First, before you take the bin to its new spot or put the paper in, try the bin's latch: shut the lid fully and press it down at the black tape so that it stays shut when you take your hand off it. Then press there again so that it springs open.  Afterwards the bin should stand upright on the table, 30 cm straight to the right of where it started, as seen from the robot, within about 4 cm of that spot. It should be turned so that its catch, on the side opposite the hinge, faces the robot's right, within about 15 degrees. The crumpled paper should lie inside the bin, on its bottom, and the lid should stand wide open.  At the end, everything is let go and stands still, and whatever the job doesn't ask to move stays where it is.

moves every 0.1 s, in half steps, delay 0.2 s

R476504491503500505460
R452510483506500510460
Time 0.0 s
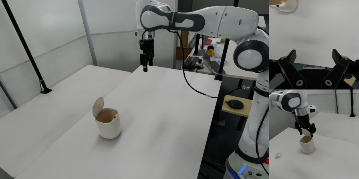C533 R510609462502599489540509591089e604563401

R425516473508500514460
R411522465510502517460
R414524466510502517460
R414524466512504516460
R417522468512504516470
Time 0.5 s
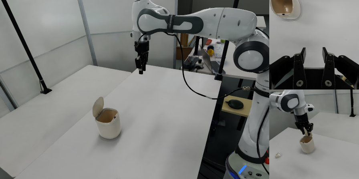C533 R499610459495600494538508592037e602563400

R421522471512504516486
R420522472514504515495
R419524475514504515500
R422522475514504515500
R419524475517504516500
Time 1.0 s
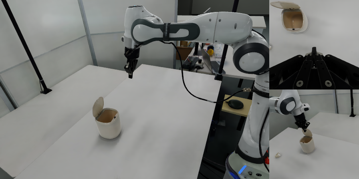C533 R482614452484599499538507592000e600564399

R417522476517504516500
R420522476517504516500
R425520478514502515500
R436518483513502513500
R448516487511502510500
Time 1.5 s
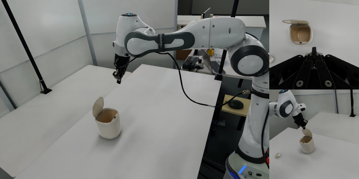C533 R466617446473596506538504592000e596566398

R458512493510504508500
R466510495510504508500
R477506497508504505500
R481504500508502505500
R483504499507502503500
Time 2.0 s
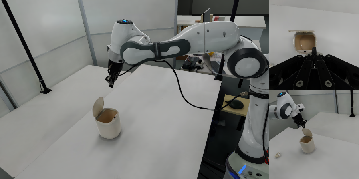C533 R456619443467594510538503593000e592567397

R481504500508502505500
R480504498508504505500
R480504498508504505500
R482504497507502503500
R487504501505502501500
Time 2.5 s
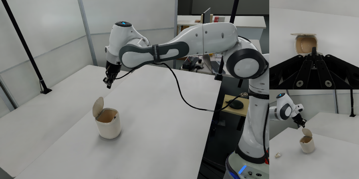C533 R453620441465593512538502593000e591568397

R490502504
R494500506
R494498506
R494496506
R494496506
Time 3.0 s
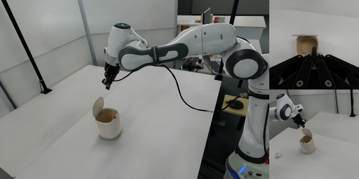C533 R452621441465593513538502593000e591568397

R494498506
R495500503
hold
hold
hold
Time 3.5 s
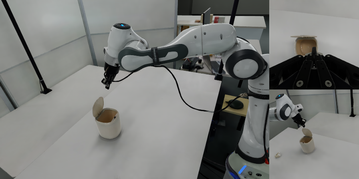C533 R451621441465592515539500592000e590568397

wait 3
R474508495
R444516489
R444518489
R430526489
R422530491
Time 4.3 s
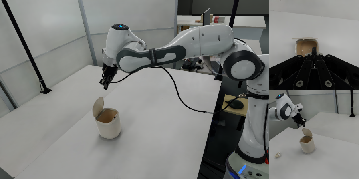C533 R448621441464592515539500592000e587570398

R413530492498500497500
R433524494
R440538501
R447554509
R460548511
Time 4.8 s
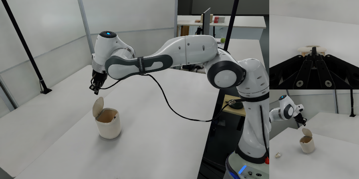C533 R434627438463592515538501592000e576579400

R493548500
R523544488
R558532476
R589526465
R591514468
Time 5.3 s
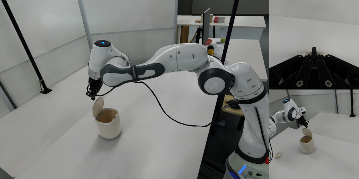C533 R429637439464592514539501592000e570585401

R606518466
R614530463
R600532472
R599548475
R596558477
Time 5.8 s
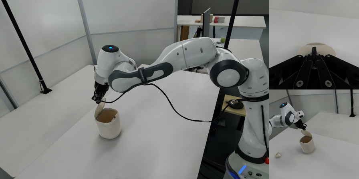C533 R437641434464592514538501592000e578576398

R583552482
R576554486
R568550492
R561548493
R555544497
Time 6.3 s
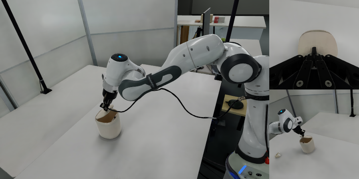C533 R446650429464592514538501593000e585571396

R547536500
R543530502
R540524504
R536522506
R534520505
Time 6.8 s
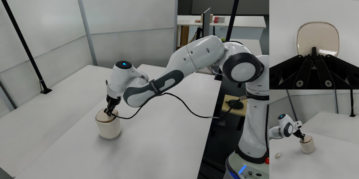C533 R449658428464592514538501593000e586570396

R534522505
R532522506
R532520506
R530514507
R530514507
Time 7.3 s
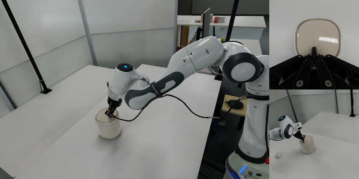C533 R450660428464592514538501593000e586570396

R530514507
R530514507
R530514507
R530514507
R527514507499502494500
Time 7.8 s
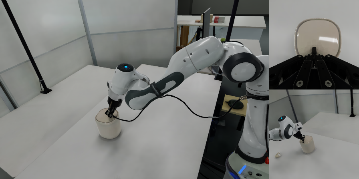C533 R450660428463592514538501593000e587570396

R521514504
R513514502
R509512499
R506512499
R506512499
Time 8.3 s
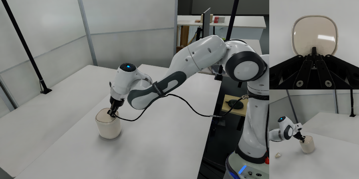C533 R453660429464592514539501592000e589569395

R506512499
R506512499
R506512499
R506512499
R506512499
R506512499
R506512499
R508494498
R510474496
R510460496
R507448496
R501452495
R496458493
R493468493
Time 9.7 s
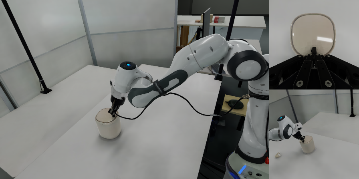C533 R455658429466593515539500592000e590568395

R491474494
R489476493
R489476493
R489476493
R489482493
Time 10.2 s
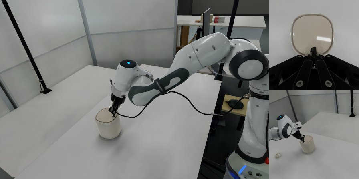C533 R456656429466593515539500592000e591567395

R490490492
R494498494
R495502496
R497504499
R498504501
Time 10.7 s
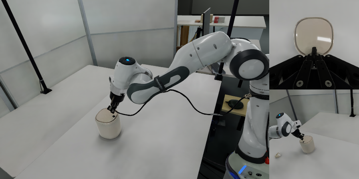C533 R455653428466593514539500592000e591567394

R497504502
R497504502
R497504502
R497504502
R497502502
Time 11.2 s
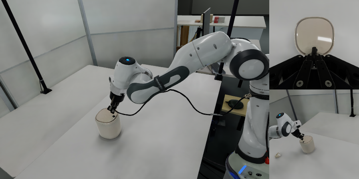C533 R455653428466593514539501592000e591567394

R497502502
hold
hold
hold
hold
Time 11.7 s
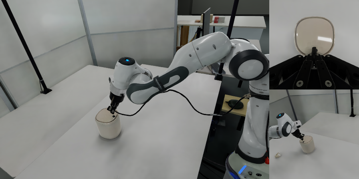C533 R454654428466593514539501592000e591568395

hold
R497516502
R493532504
R493538504
R493540504
R495532503
R498524504
R501516502
R504512502
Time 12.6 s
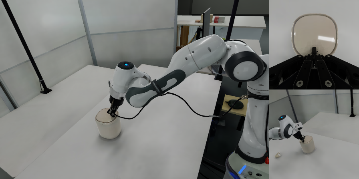C533 R453660428467593513539501592000e588569396

R504514502
R504514502
R505514501
R505514501
R508484498
R511452491
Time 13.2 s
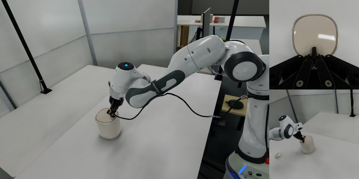C533 R453660429466593513539501592000e588569396

R507442470503500501540
R503436451503500501540
R505442439503500498540
R506452440502502496535
R506462452502504496522
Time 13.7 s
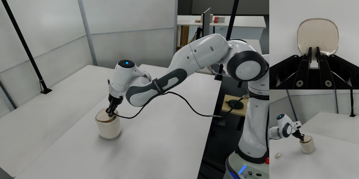C533 R452655426464592513537502593021e589568394

R506468464502506496509
R508474474502506496500
R508476479504506495500
R506478480505506497500
R506476480505506497500
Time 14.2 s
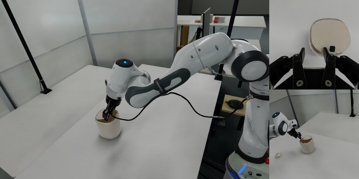C533 R451651417464592512537502593050e590567392

R506476480503504498500
R507476481502504496500
R509478488502504496500
R510480494502506496500
R511482495503506498500
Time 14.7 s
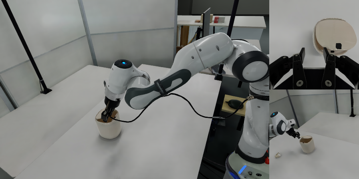C533 R450650414464592512537502593050e590567391

R510482496503506498500
R510482496503504498500
R510482496503504498500
R510484496
R508488498
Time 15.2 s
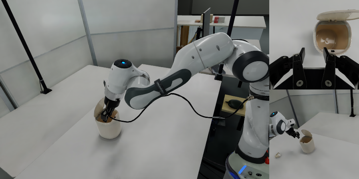C533 R450650414464593513537502593050e590567391

R506494499
hold
hold
R501504502
R500504500
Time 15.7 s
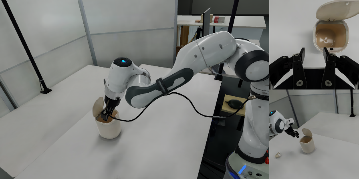C533 R451647413465593514539500592050e591567391

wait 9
R477516509
R458534519
R438554526
R420566535
R422560534
R427562530
R436562525
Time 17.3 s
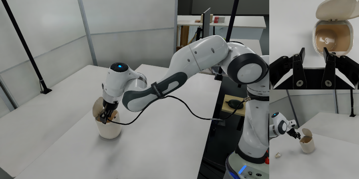C533 R447655415467593514539500592050e586570392

R449544520
R456536515
R460530515
R466518514
R472512512
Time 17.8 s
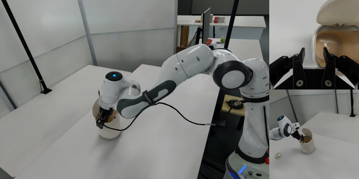C533 R441666418467593514539500592050e577577395

R476504510502500503460
R479500508502500503460
R481496507502500503460
R481496507502500503469
R481498507502500503485
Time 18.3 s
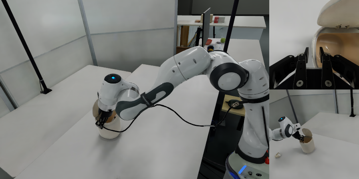C533 R439669419467593514539500592023e575578395

R484498508501500502489
R485498507501500502489
R487498506501500502489
R492498502
R496498500
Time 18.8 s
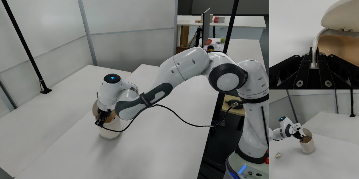C533 R437669419466593514539500592010e575579396

hold
hold
R502480499
R503462501
R504452500
R509448499
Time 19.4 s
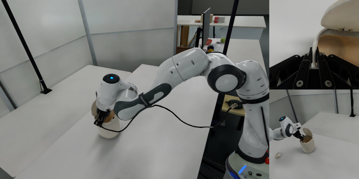C533 R436668420465593514539500592010e574580395

R517462497
R520474495
R522486494
R522492494
R522492494
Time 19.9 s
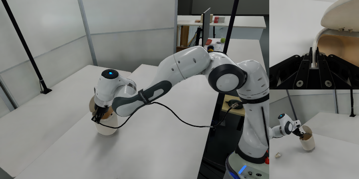C533 R434662420464592515539500592010e574579395

R517492494
R515492493
R510496494
R507502493
R506506494
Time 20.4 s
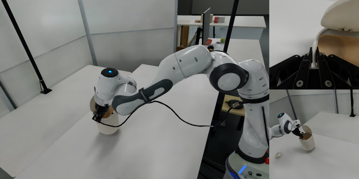C533 R436660420466593515539499592010e575578395

R504506495
hold
hold
hold
R497498502
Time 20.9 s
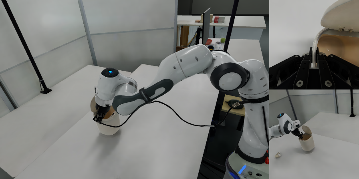C533 R437661419466593514539500592010e576578395

R497498502
R497500502
hold
hold
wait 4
R513502513500490500490
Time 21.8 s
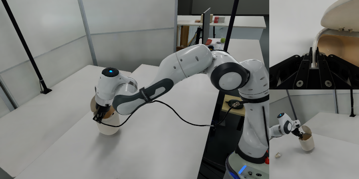C533 R437661419466593514539500592010e576578395

R526500527500480500490
R549500545500468500490
R566498558500458500490
R579496564502452499490
R583494564502450499490
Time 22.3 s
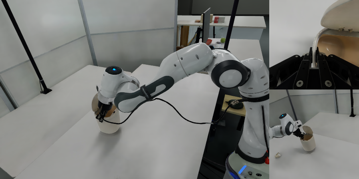C533 R439661423464593510528501596010e578576397

R563494541503464501490
R561494538503464501490
R559496539501460502490
R545496528500468500490
R552496543500466500490
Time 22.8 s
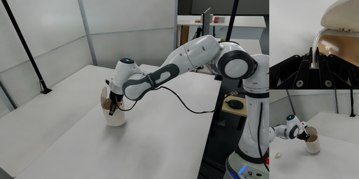C533 R451661435463593500502500600010e587572403

R558496549502462499490
R550496535499466498490
R555494544499464498490
R560492548499460498490
R548490536499466498490
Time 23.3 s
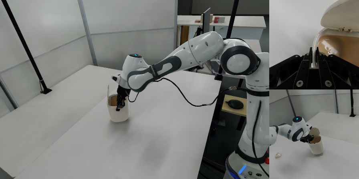C533 R460662444463592493480499598010e592570406

R551490546498464497490
R554490549498462497490
R543490539499466498490
R542486549497464499490
R541484555497460499490
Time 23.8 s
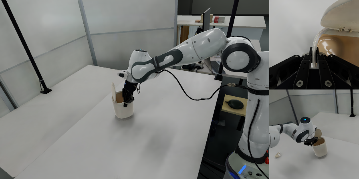C533 R471663454466593486458499591010e595569409

R531484547496466500490
R532484556496464500490
R531490563496460500490
R522492555496466500490
R523496565496464500490
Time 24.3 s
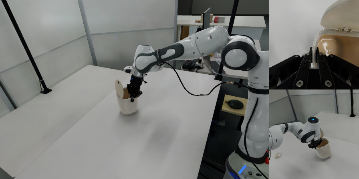C533 R481662463471593480439498579010e598569413

R528498572496462500490
R522498566495466499490
R528498577496464498490
R531500582498462497490
R524502570501470497490
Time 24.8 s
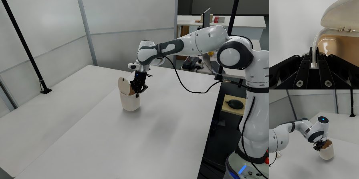C533 R489661473475593472423499564010e598572419

R521504569501472497490
R520506563501474495490
R517506555501476495490
R511516549501482495490
R508524540501486495490
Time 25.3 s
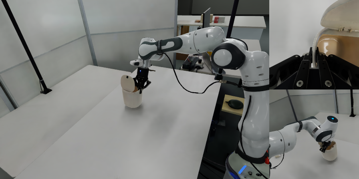C533 R495661482480592467413498548010e597577426

R506528534501490495490
R505522527500494493490
R505520523500496493490
R505518523500498493490
R505520520501498495490
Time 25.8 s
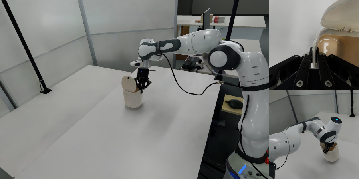C533 R496664486482592466409498542010e596580429

R505524520501498495490
R504522521
R503518520
R503514520
R501510521
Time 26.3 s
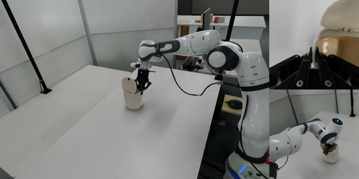C533 R496667486483592465409499542010e595581430

R501508521504500495490
R501508521504500495490
R500508519
R498506513
R497502507
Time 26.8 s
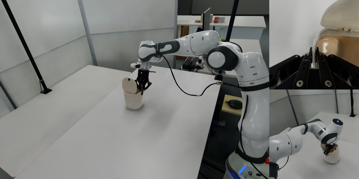C533 R497668487483593466409499541010e595581431

hold
R500498496
R502498496
R502498496
R503498498
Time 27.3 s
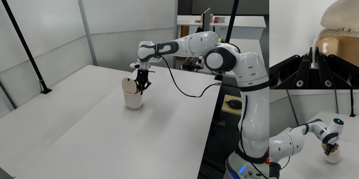C533 R496669489484593467409499541010e594583432

hold
hold
hold
R502500499500500500534
R502500499500500500534
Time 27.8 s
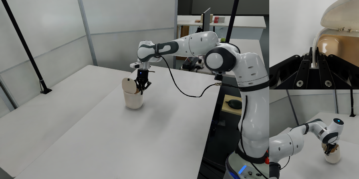C533 R496668488485593466409500541010e594583432

R502500499500500500534
R502500499500500500522
R503500498500500500509
R503500498
R503500498
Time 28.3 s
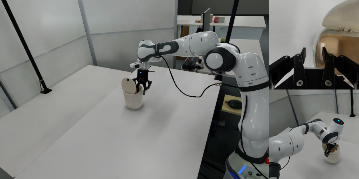C533 R496668489485593467409500541045e594583432

R503500498
R503500498
R503500498
R503500498
R503500498
R508472509
R511442519
R532418513499512503500
R548404506499522503500
R559428473497536507500
R564454440496544509500
R551482438496538509500
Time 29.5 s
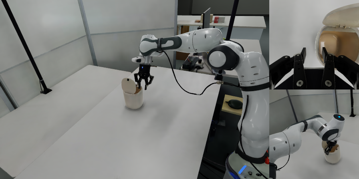C533 R500658491483593468411500546044e597579429

R545500424498540508535
R536508413500544507535
R526510421500540507533
R518510414501540509520
R503508409501538509507
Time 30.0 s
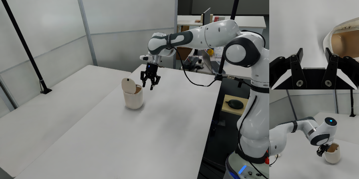C533 R508654481473592470424499565066e607567415

R493510401502540511500
R491506424502530508500
R486506424504528507500
R477506425502528508500
R470508416501532509500
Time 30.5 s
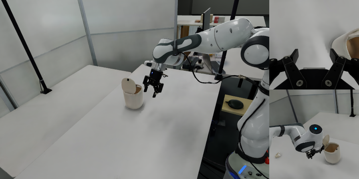C533 R509657465466591476439498579079e613561400

R472506428502526508500
R471506426502526508500
R469504423502528508500
R467504415501532509500
R471502429501526509500
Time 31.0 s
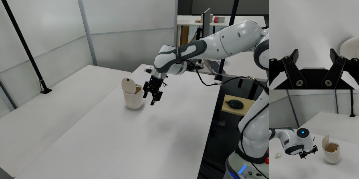C533 R505660452461590482451497587079e615559390

R471502426502526508500
R471502426501528509500
R466504418501532509500
R471500429501526509500
R471500426502526508500
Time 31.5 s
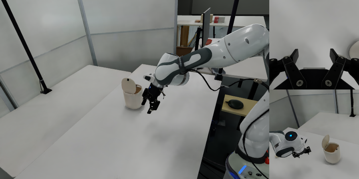C533 R500663437457589488466496594079e618558383

R470500424501528509500
R465502416501530509500
R470500427501524509500
R470500424501526509500
R468500424499528510500
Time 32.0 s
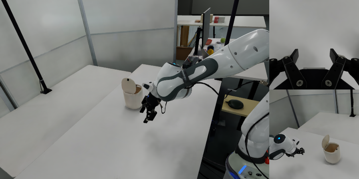C533 R496665423453588495481495598079e619558377

R464502414498530508500
R470500427500524507500
R470502427500524507500
R468502428501526506500
R464504421501528506500
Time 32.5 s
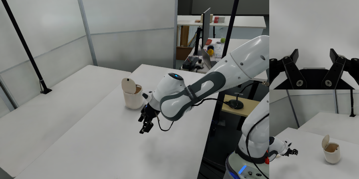C533 R491668408451587502496496600079e619559373

R468502435501524506500
R466502432501524509500
R463500431501526509500
R459500422501528509500
R462494434501524509500
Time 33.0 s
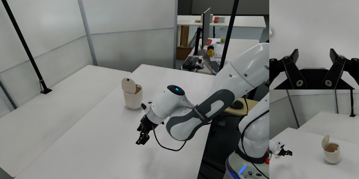C533 R488671395451586509511496599079e616560368

R457490430502524511500
R450486425502526511500
R445486414502528511500
R448484426504522510500
R449486424502524508500
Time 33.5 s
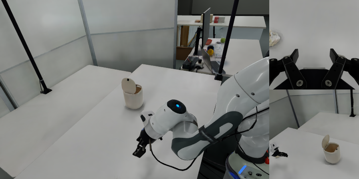C533 R485675381451586516526497596079e614564356

R447488417501526509500
R442490404499530510500
R445486414499524510500
R446488411501524509500
R447488413499522510500
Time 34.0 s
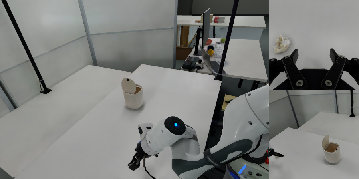C533 R481677369452585524541497591079e613571341

R447488413499520510500
R447488417496518509500
R451486424496514509500
R458484439495510508500
R460484442495508508500
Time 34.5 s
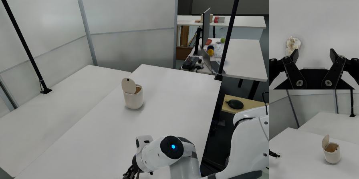C533 R477679359454583532552496585079e614581328

R463484443494506506500
R464484440493504507500
R464484437491504505500
R464484437491504505500
R466484436491504505500
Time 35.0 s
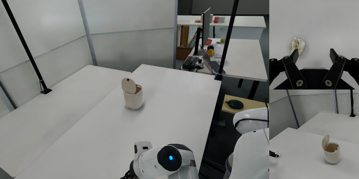C533 R475680356455582536557495582079e614587323

R467484438491502505500
R467484443491500505500
R470484448491500505500
R473484451491498505500
R474484453491498505500
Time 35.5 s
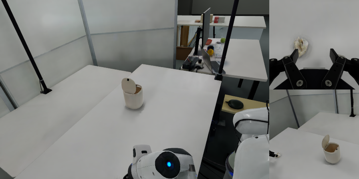C533 R474680353456581538560496580079e613589321

R474484453491498505500
R474482453490498504500
R478484460490498504500
R485488472494498501500
R492494486
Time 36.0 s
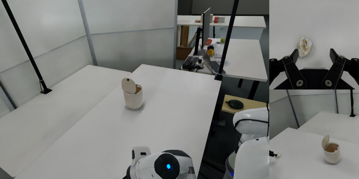C533 R472679349455582536560498580079e613590320

R498500497
hold
R504502502
R504500502
hold
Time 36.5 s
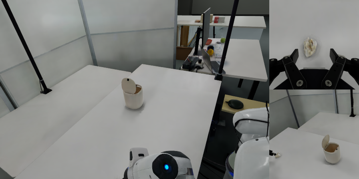C533 R470678347454582534560500580079e612590320

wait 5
R493522493
R481544484
R466566495
R450574510
R445564522
R446552523504498507500
R457532514504498507500
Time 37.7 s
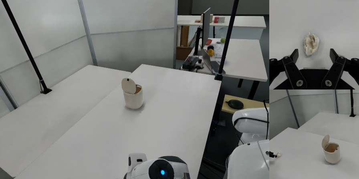C533 R469687346456584533560500580079e608592320

R467518504503498505500
R475506497503498505460
R478500495503496505460
R481500495503496505460
R482500497503498505460
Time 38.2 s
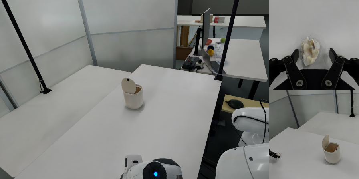C533 R465693349456583534560500580069e602596320

R482500497503498505460
R485502498502498503464
R488502500502498503465
R494502501501498502465
R497500502500500500465
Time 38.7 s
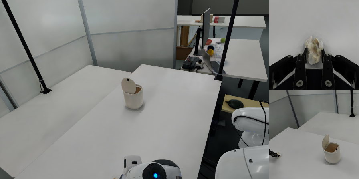C533 R463693349454582534560500580034e601597319

hold
hold
hold
R503500498
R503474498
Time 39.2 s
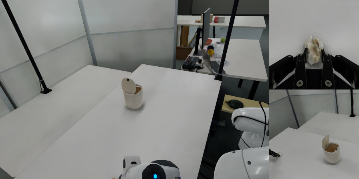C533 R462693349453582534559500581034e601598319

R503446498
R506430499
R511422498
R517444497
R520468497
R521486499
R520492502
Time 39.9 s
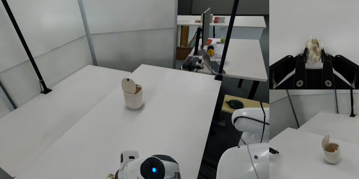C533 R460683348452581534559501581034e603596319

R518494503
R518494503
R518492503
R515494502
R511496503
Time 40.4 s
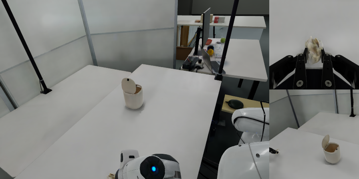C533 R461682348453582534559500581034e603595320

R509500504
R504502502
hold
hold
hold
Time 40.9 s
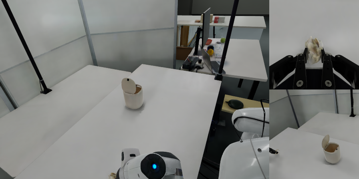C533 R463681349455583534559499581034e604593321

hold
hold
hold
hold
hold
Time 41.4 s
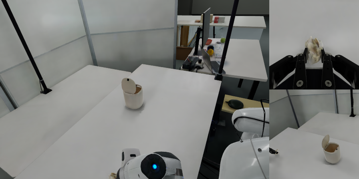C533 R463681349455583534560500580034e604592321

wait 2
R507494526502494499490
R516486553501486497490
R527480579500480493490
R538476589497476488490
R545474590493474485490
R537480557493478488490
R538482554491476489490
R537482557493474488490
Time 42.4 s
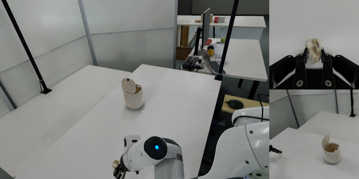C533 R466678364455583533553495585034e605586327

R541480571493472488490
R535484554494478490490
R535484554491476489490
R536484555492474491490
R539480568494472490490
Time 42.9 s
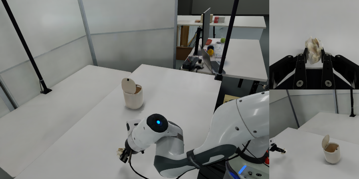C533 R471674377457586528544493590034e605575338

R531486551493478493490
R532486553492478491490
R532486556492476491490
R537482569494472490490
R529490551495478491490
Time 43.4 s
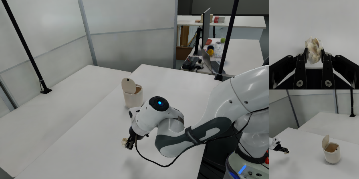C533 R477670389459588522534492594034e607567351

R531492554494476490490
R533492557493476488490
R536484570494474487490
R528488553496478490490
R527488556496478490490
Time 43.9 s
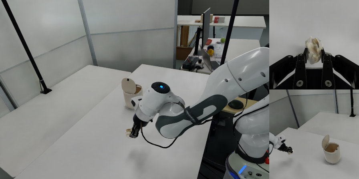C533 R482667402461591517522492597034e611562362

R528486561498476489490
R532480572497474488490
R523482556498480492490
R521478557496478493490
R519474559495476491490
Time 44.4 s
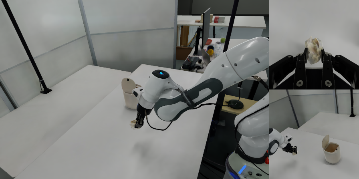C533 R488665415466593512511491599034e613560370

R523468568495474491490
R513470553494480494490
R514470554494480494490
R517470558494478494490
R522468571495474491490
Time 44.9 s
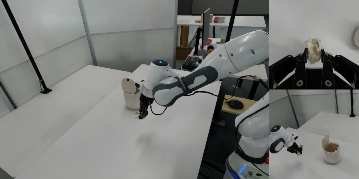C533 R494662428470595508500491600034e614559374

R516472556496478493490
R515472563496478493490
R518470568496476493490
R524468581498474492490
R517470567497478495490
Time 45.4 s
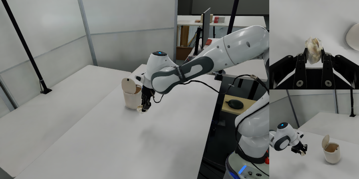C533 R498659439474597504489493599034e614559379

R515472571496478493490
R516470572498476492490
R519466585496474490490
R513470567496478493490
R510472571494478494490
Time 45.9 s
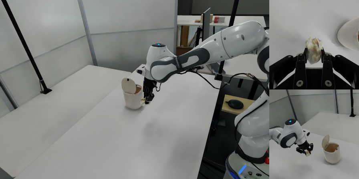C533 R504656452480598501478494597034e613559386

R509472576496476493490
R511468587496472493490
R507472569497478495490
R502474569495478496490
R502476564495478496490
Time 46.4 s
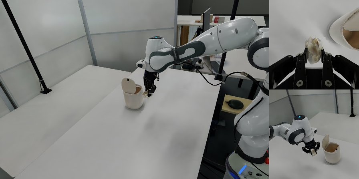C533 R508652466485599499467496594034e612560396

R501474563494478494490
R500474558495480496490
R498476550496482498490
R497480542496484498490
R496480533496486498490
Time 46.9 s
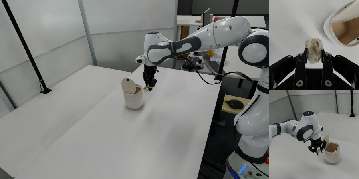C533 R509650477490599497459498591034e611563406

R498480527497488499490
R497480525497488499490
R497482523497488499490
R499482522497488499490
R497482518497488499490
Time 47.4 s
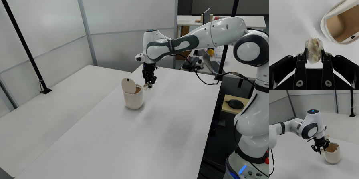C533 R510649482492600496455500589034e610565412

R497484514497490499490
R496484509498492501490
R498486504498492501490
R499486503498492501490
R498486501498492501490
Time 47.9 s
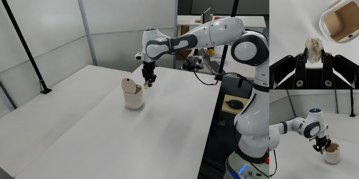C533 R510649485493600496453501588034e609566415

R498486501498494501490
R498486501
R498490501
R497496499
hold
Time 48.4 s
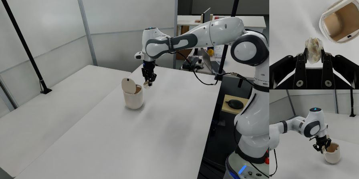C533 R510647485493600496451500587034e609566415

R498502497
R498502497
hold
R498498497
R498498497
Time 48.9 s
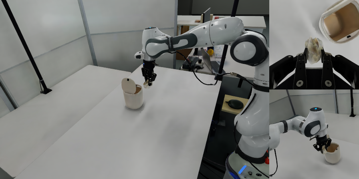C533 R509647486493600495450501587034e609566415

hold
hold
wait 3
R476498515
R449498529
R426500540
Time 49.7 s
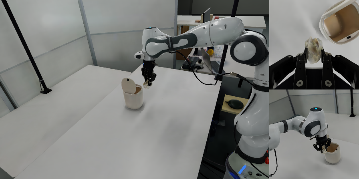C533 R509647485492600494451501587034e608567416

R413506553
R406510562
R427512554
R427520554
R426528552501506497490
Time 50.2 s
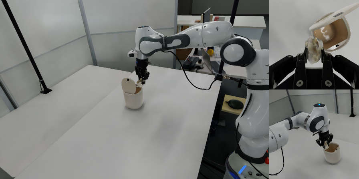C533 R497646490491599494448501586034e601574424

R428530551502506496490
R441556538502506496490
R456578527503506498490
R475580520503506498490
R484580519506506499490
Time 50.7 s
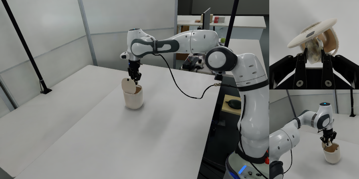C533 R485651495492599492448502585034e591585432

R490574518506506499490
R492568514508506498490
R495562510508506498490
R496554509511506498490
R499546510511506498490
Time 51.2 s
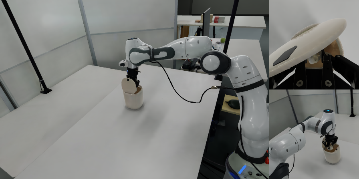C533 R482665495492599490448505585034e588591435

R502538511511506498490
R504530510509506499490
R504526510509506499490
R504526510508506498490
R504528510508506498490
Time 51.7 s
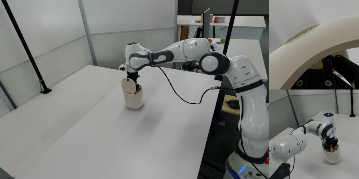C533 R481671495492599491448504586034e587592436

R502530511508504498490
R502526511509504499490
R502520511509504499490
R502514511509504499490
R503510512509504499490
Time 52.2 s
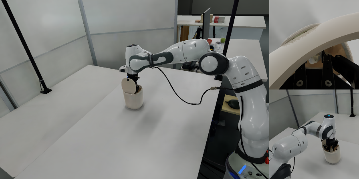C533 R481674495492599490449504586034e587593436

R503510512509504499490
R505510511509504499490
R505508509508504498490
R505504504
R505500501
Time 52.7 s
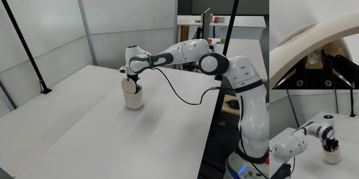C533 R481675496492599493449502586034e587593436

R504496500
R503494498
R503494498
R503494498
R503496498
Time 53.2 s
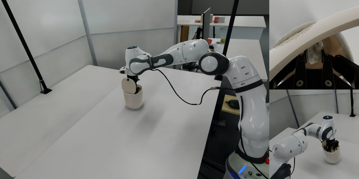C533 R481676496493600495450501587034e587592436

hold
hold
hold
hold
R499500498498500501514
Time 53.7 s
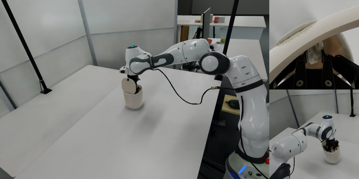C533 R482676496493600495450501587034e588592436

R499500498498500501513
R499500498498500501513
R499500498498500501507
hold
hold
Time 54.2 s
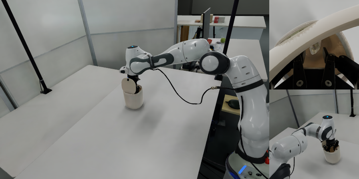C533 R482676496493600495450501587047e588592436

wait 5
R500478500
R501454502
R505422504
R508394505
R520374502
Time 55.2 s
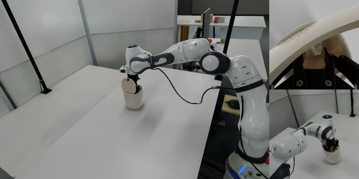C533 R482673496492600495451500587047e588591436

R531364500
R552388494
R570412488
R579440484
R584462479
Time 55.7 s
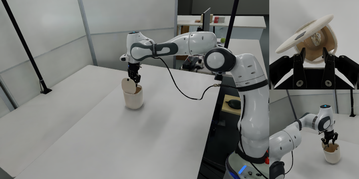C533 R486652497492600496452500588047e591585432

R580474477
R570480476
R557482479
R546484484
R529488489
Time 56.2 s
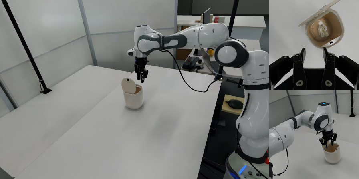C533 R499645495493600494452502588047e600576427

R521490492502496503540
R517490494502496503540
R516488495502496503540
R517486497502496503527
R516484495502496503514
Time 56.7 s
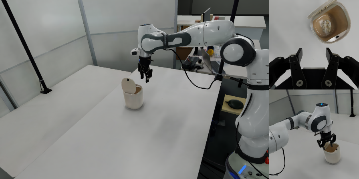C533 R504644493494600494452503588068e604572423

R514484496502496503500
R508486498502494503500
R502488499500494504500
R497490499500494504500
R496492500500496504500
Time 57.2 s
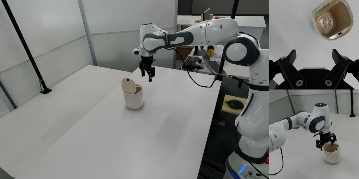C533 R508643492495600494452503588089e605570421

R497492502500496504500
R497490502500496504500
R497490502
R498492501
R498496501
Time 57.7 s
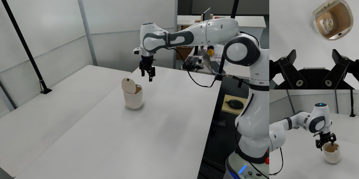C533 R508643492494600494451502587089e605570420

hold
hold
hold
hold
hold
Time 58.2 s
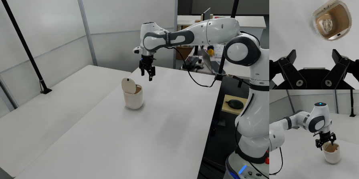C533 R507642492493600494450502587089e606570420

hold
hold
hold
hold
hold
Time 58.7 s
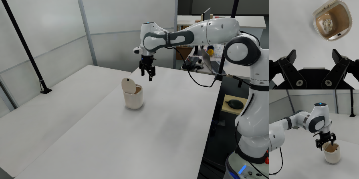C533 R507642492493600494450502587089e606570420

hold
hold
hold
hold
hold
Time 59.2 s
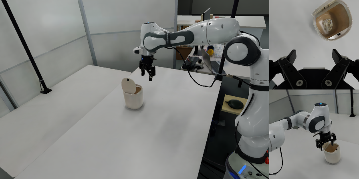C533 R508642492493600494450502587089e606570420

done
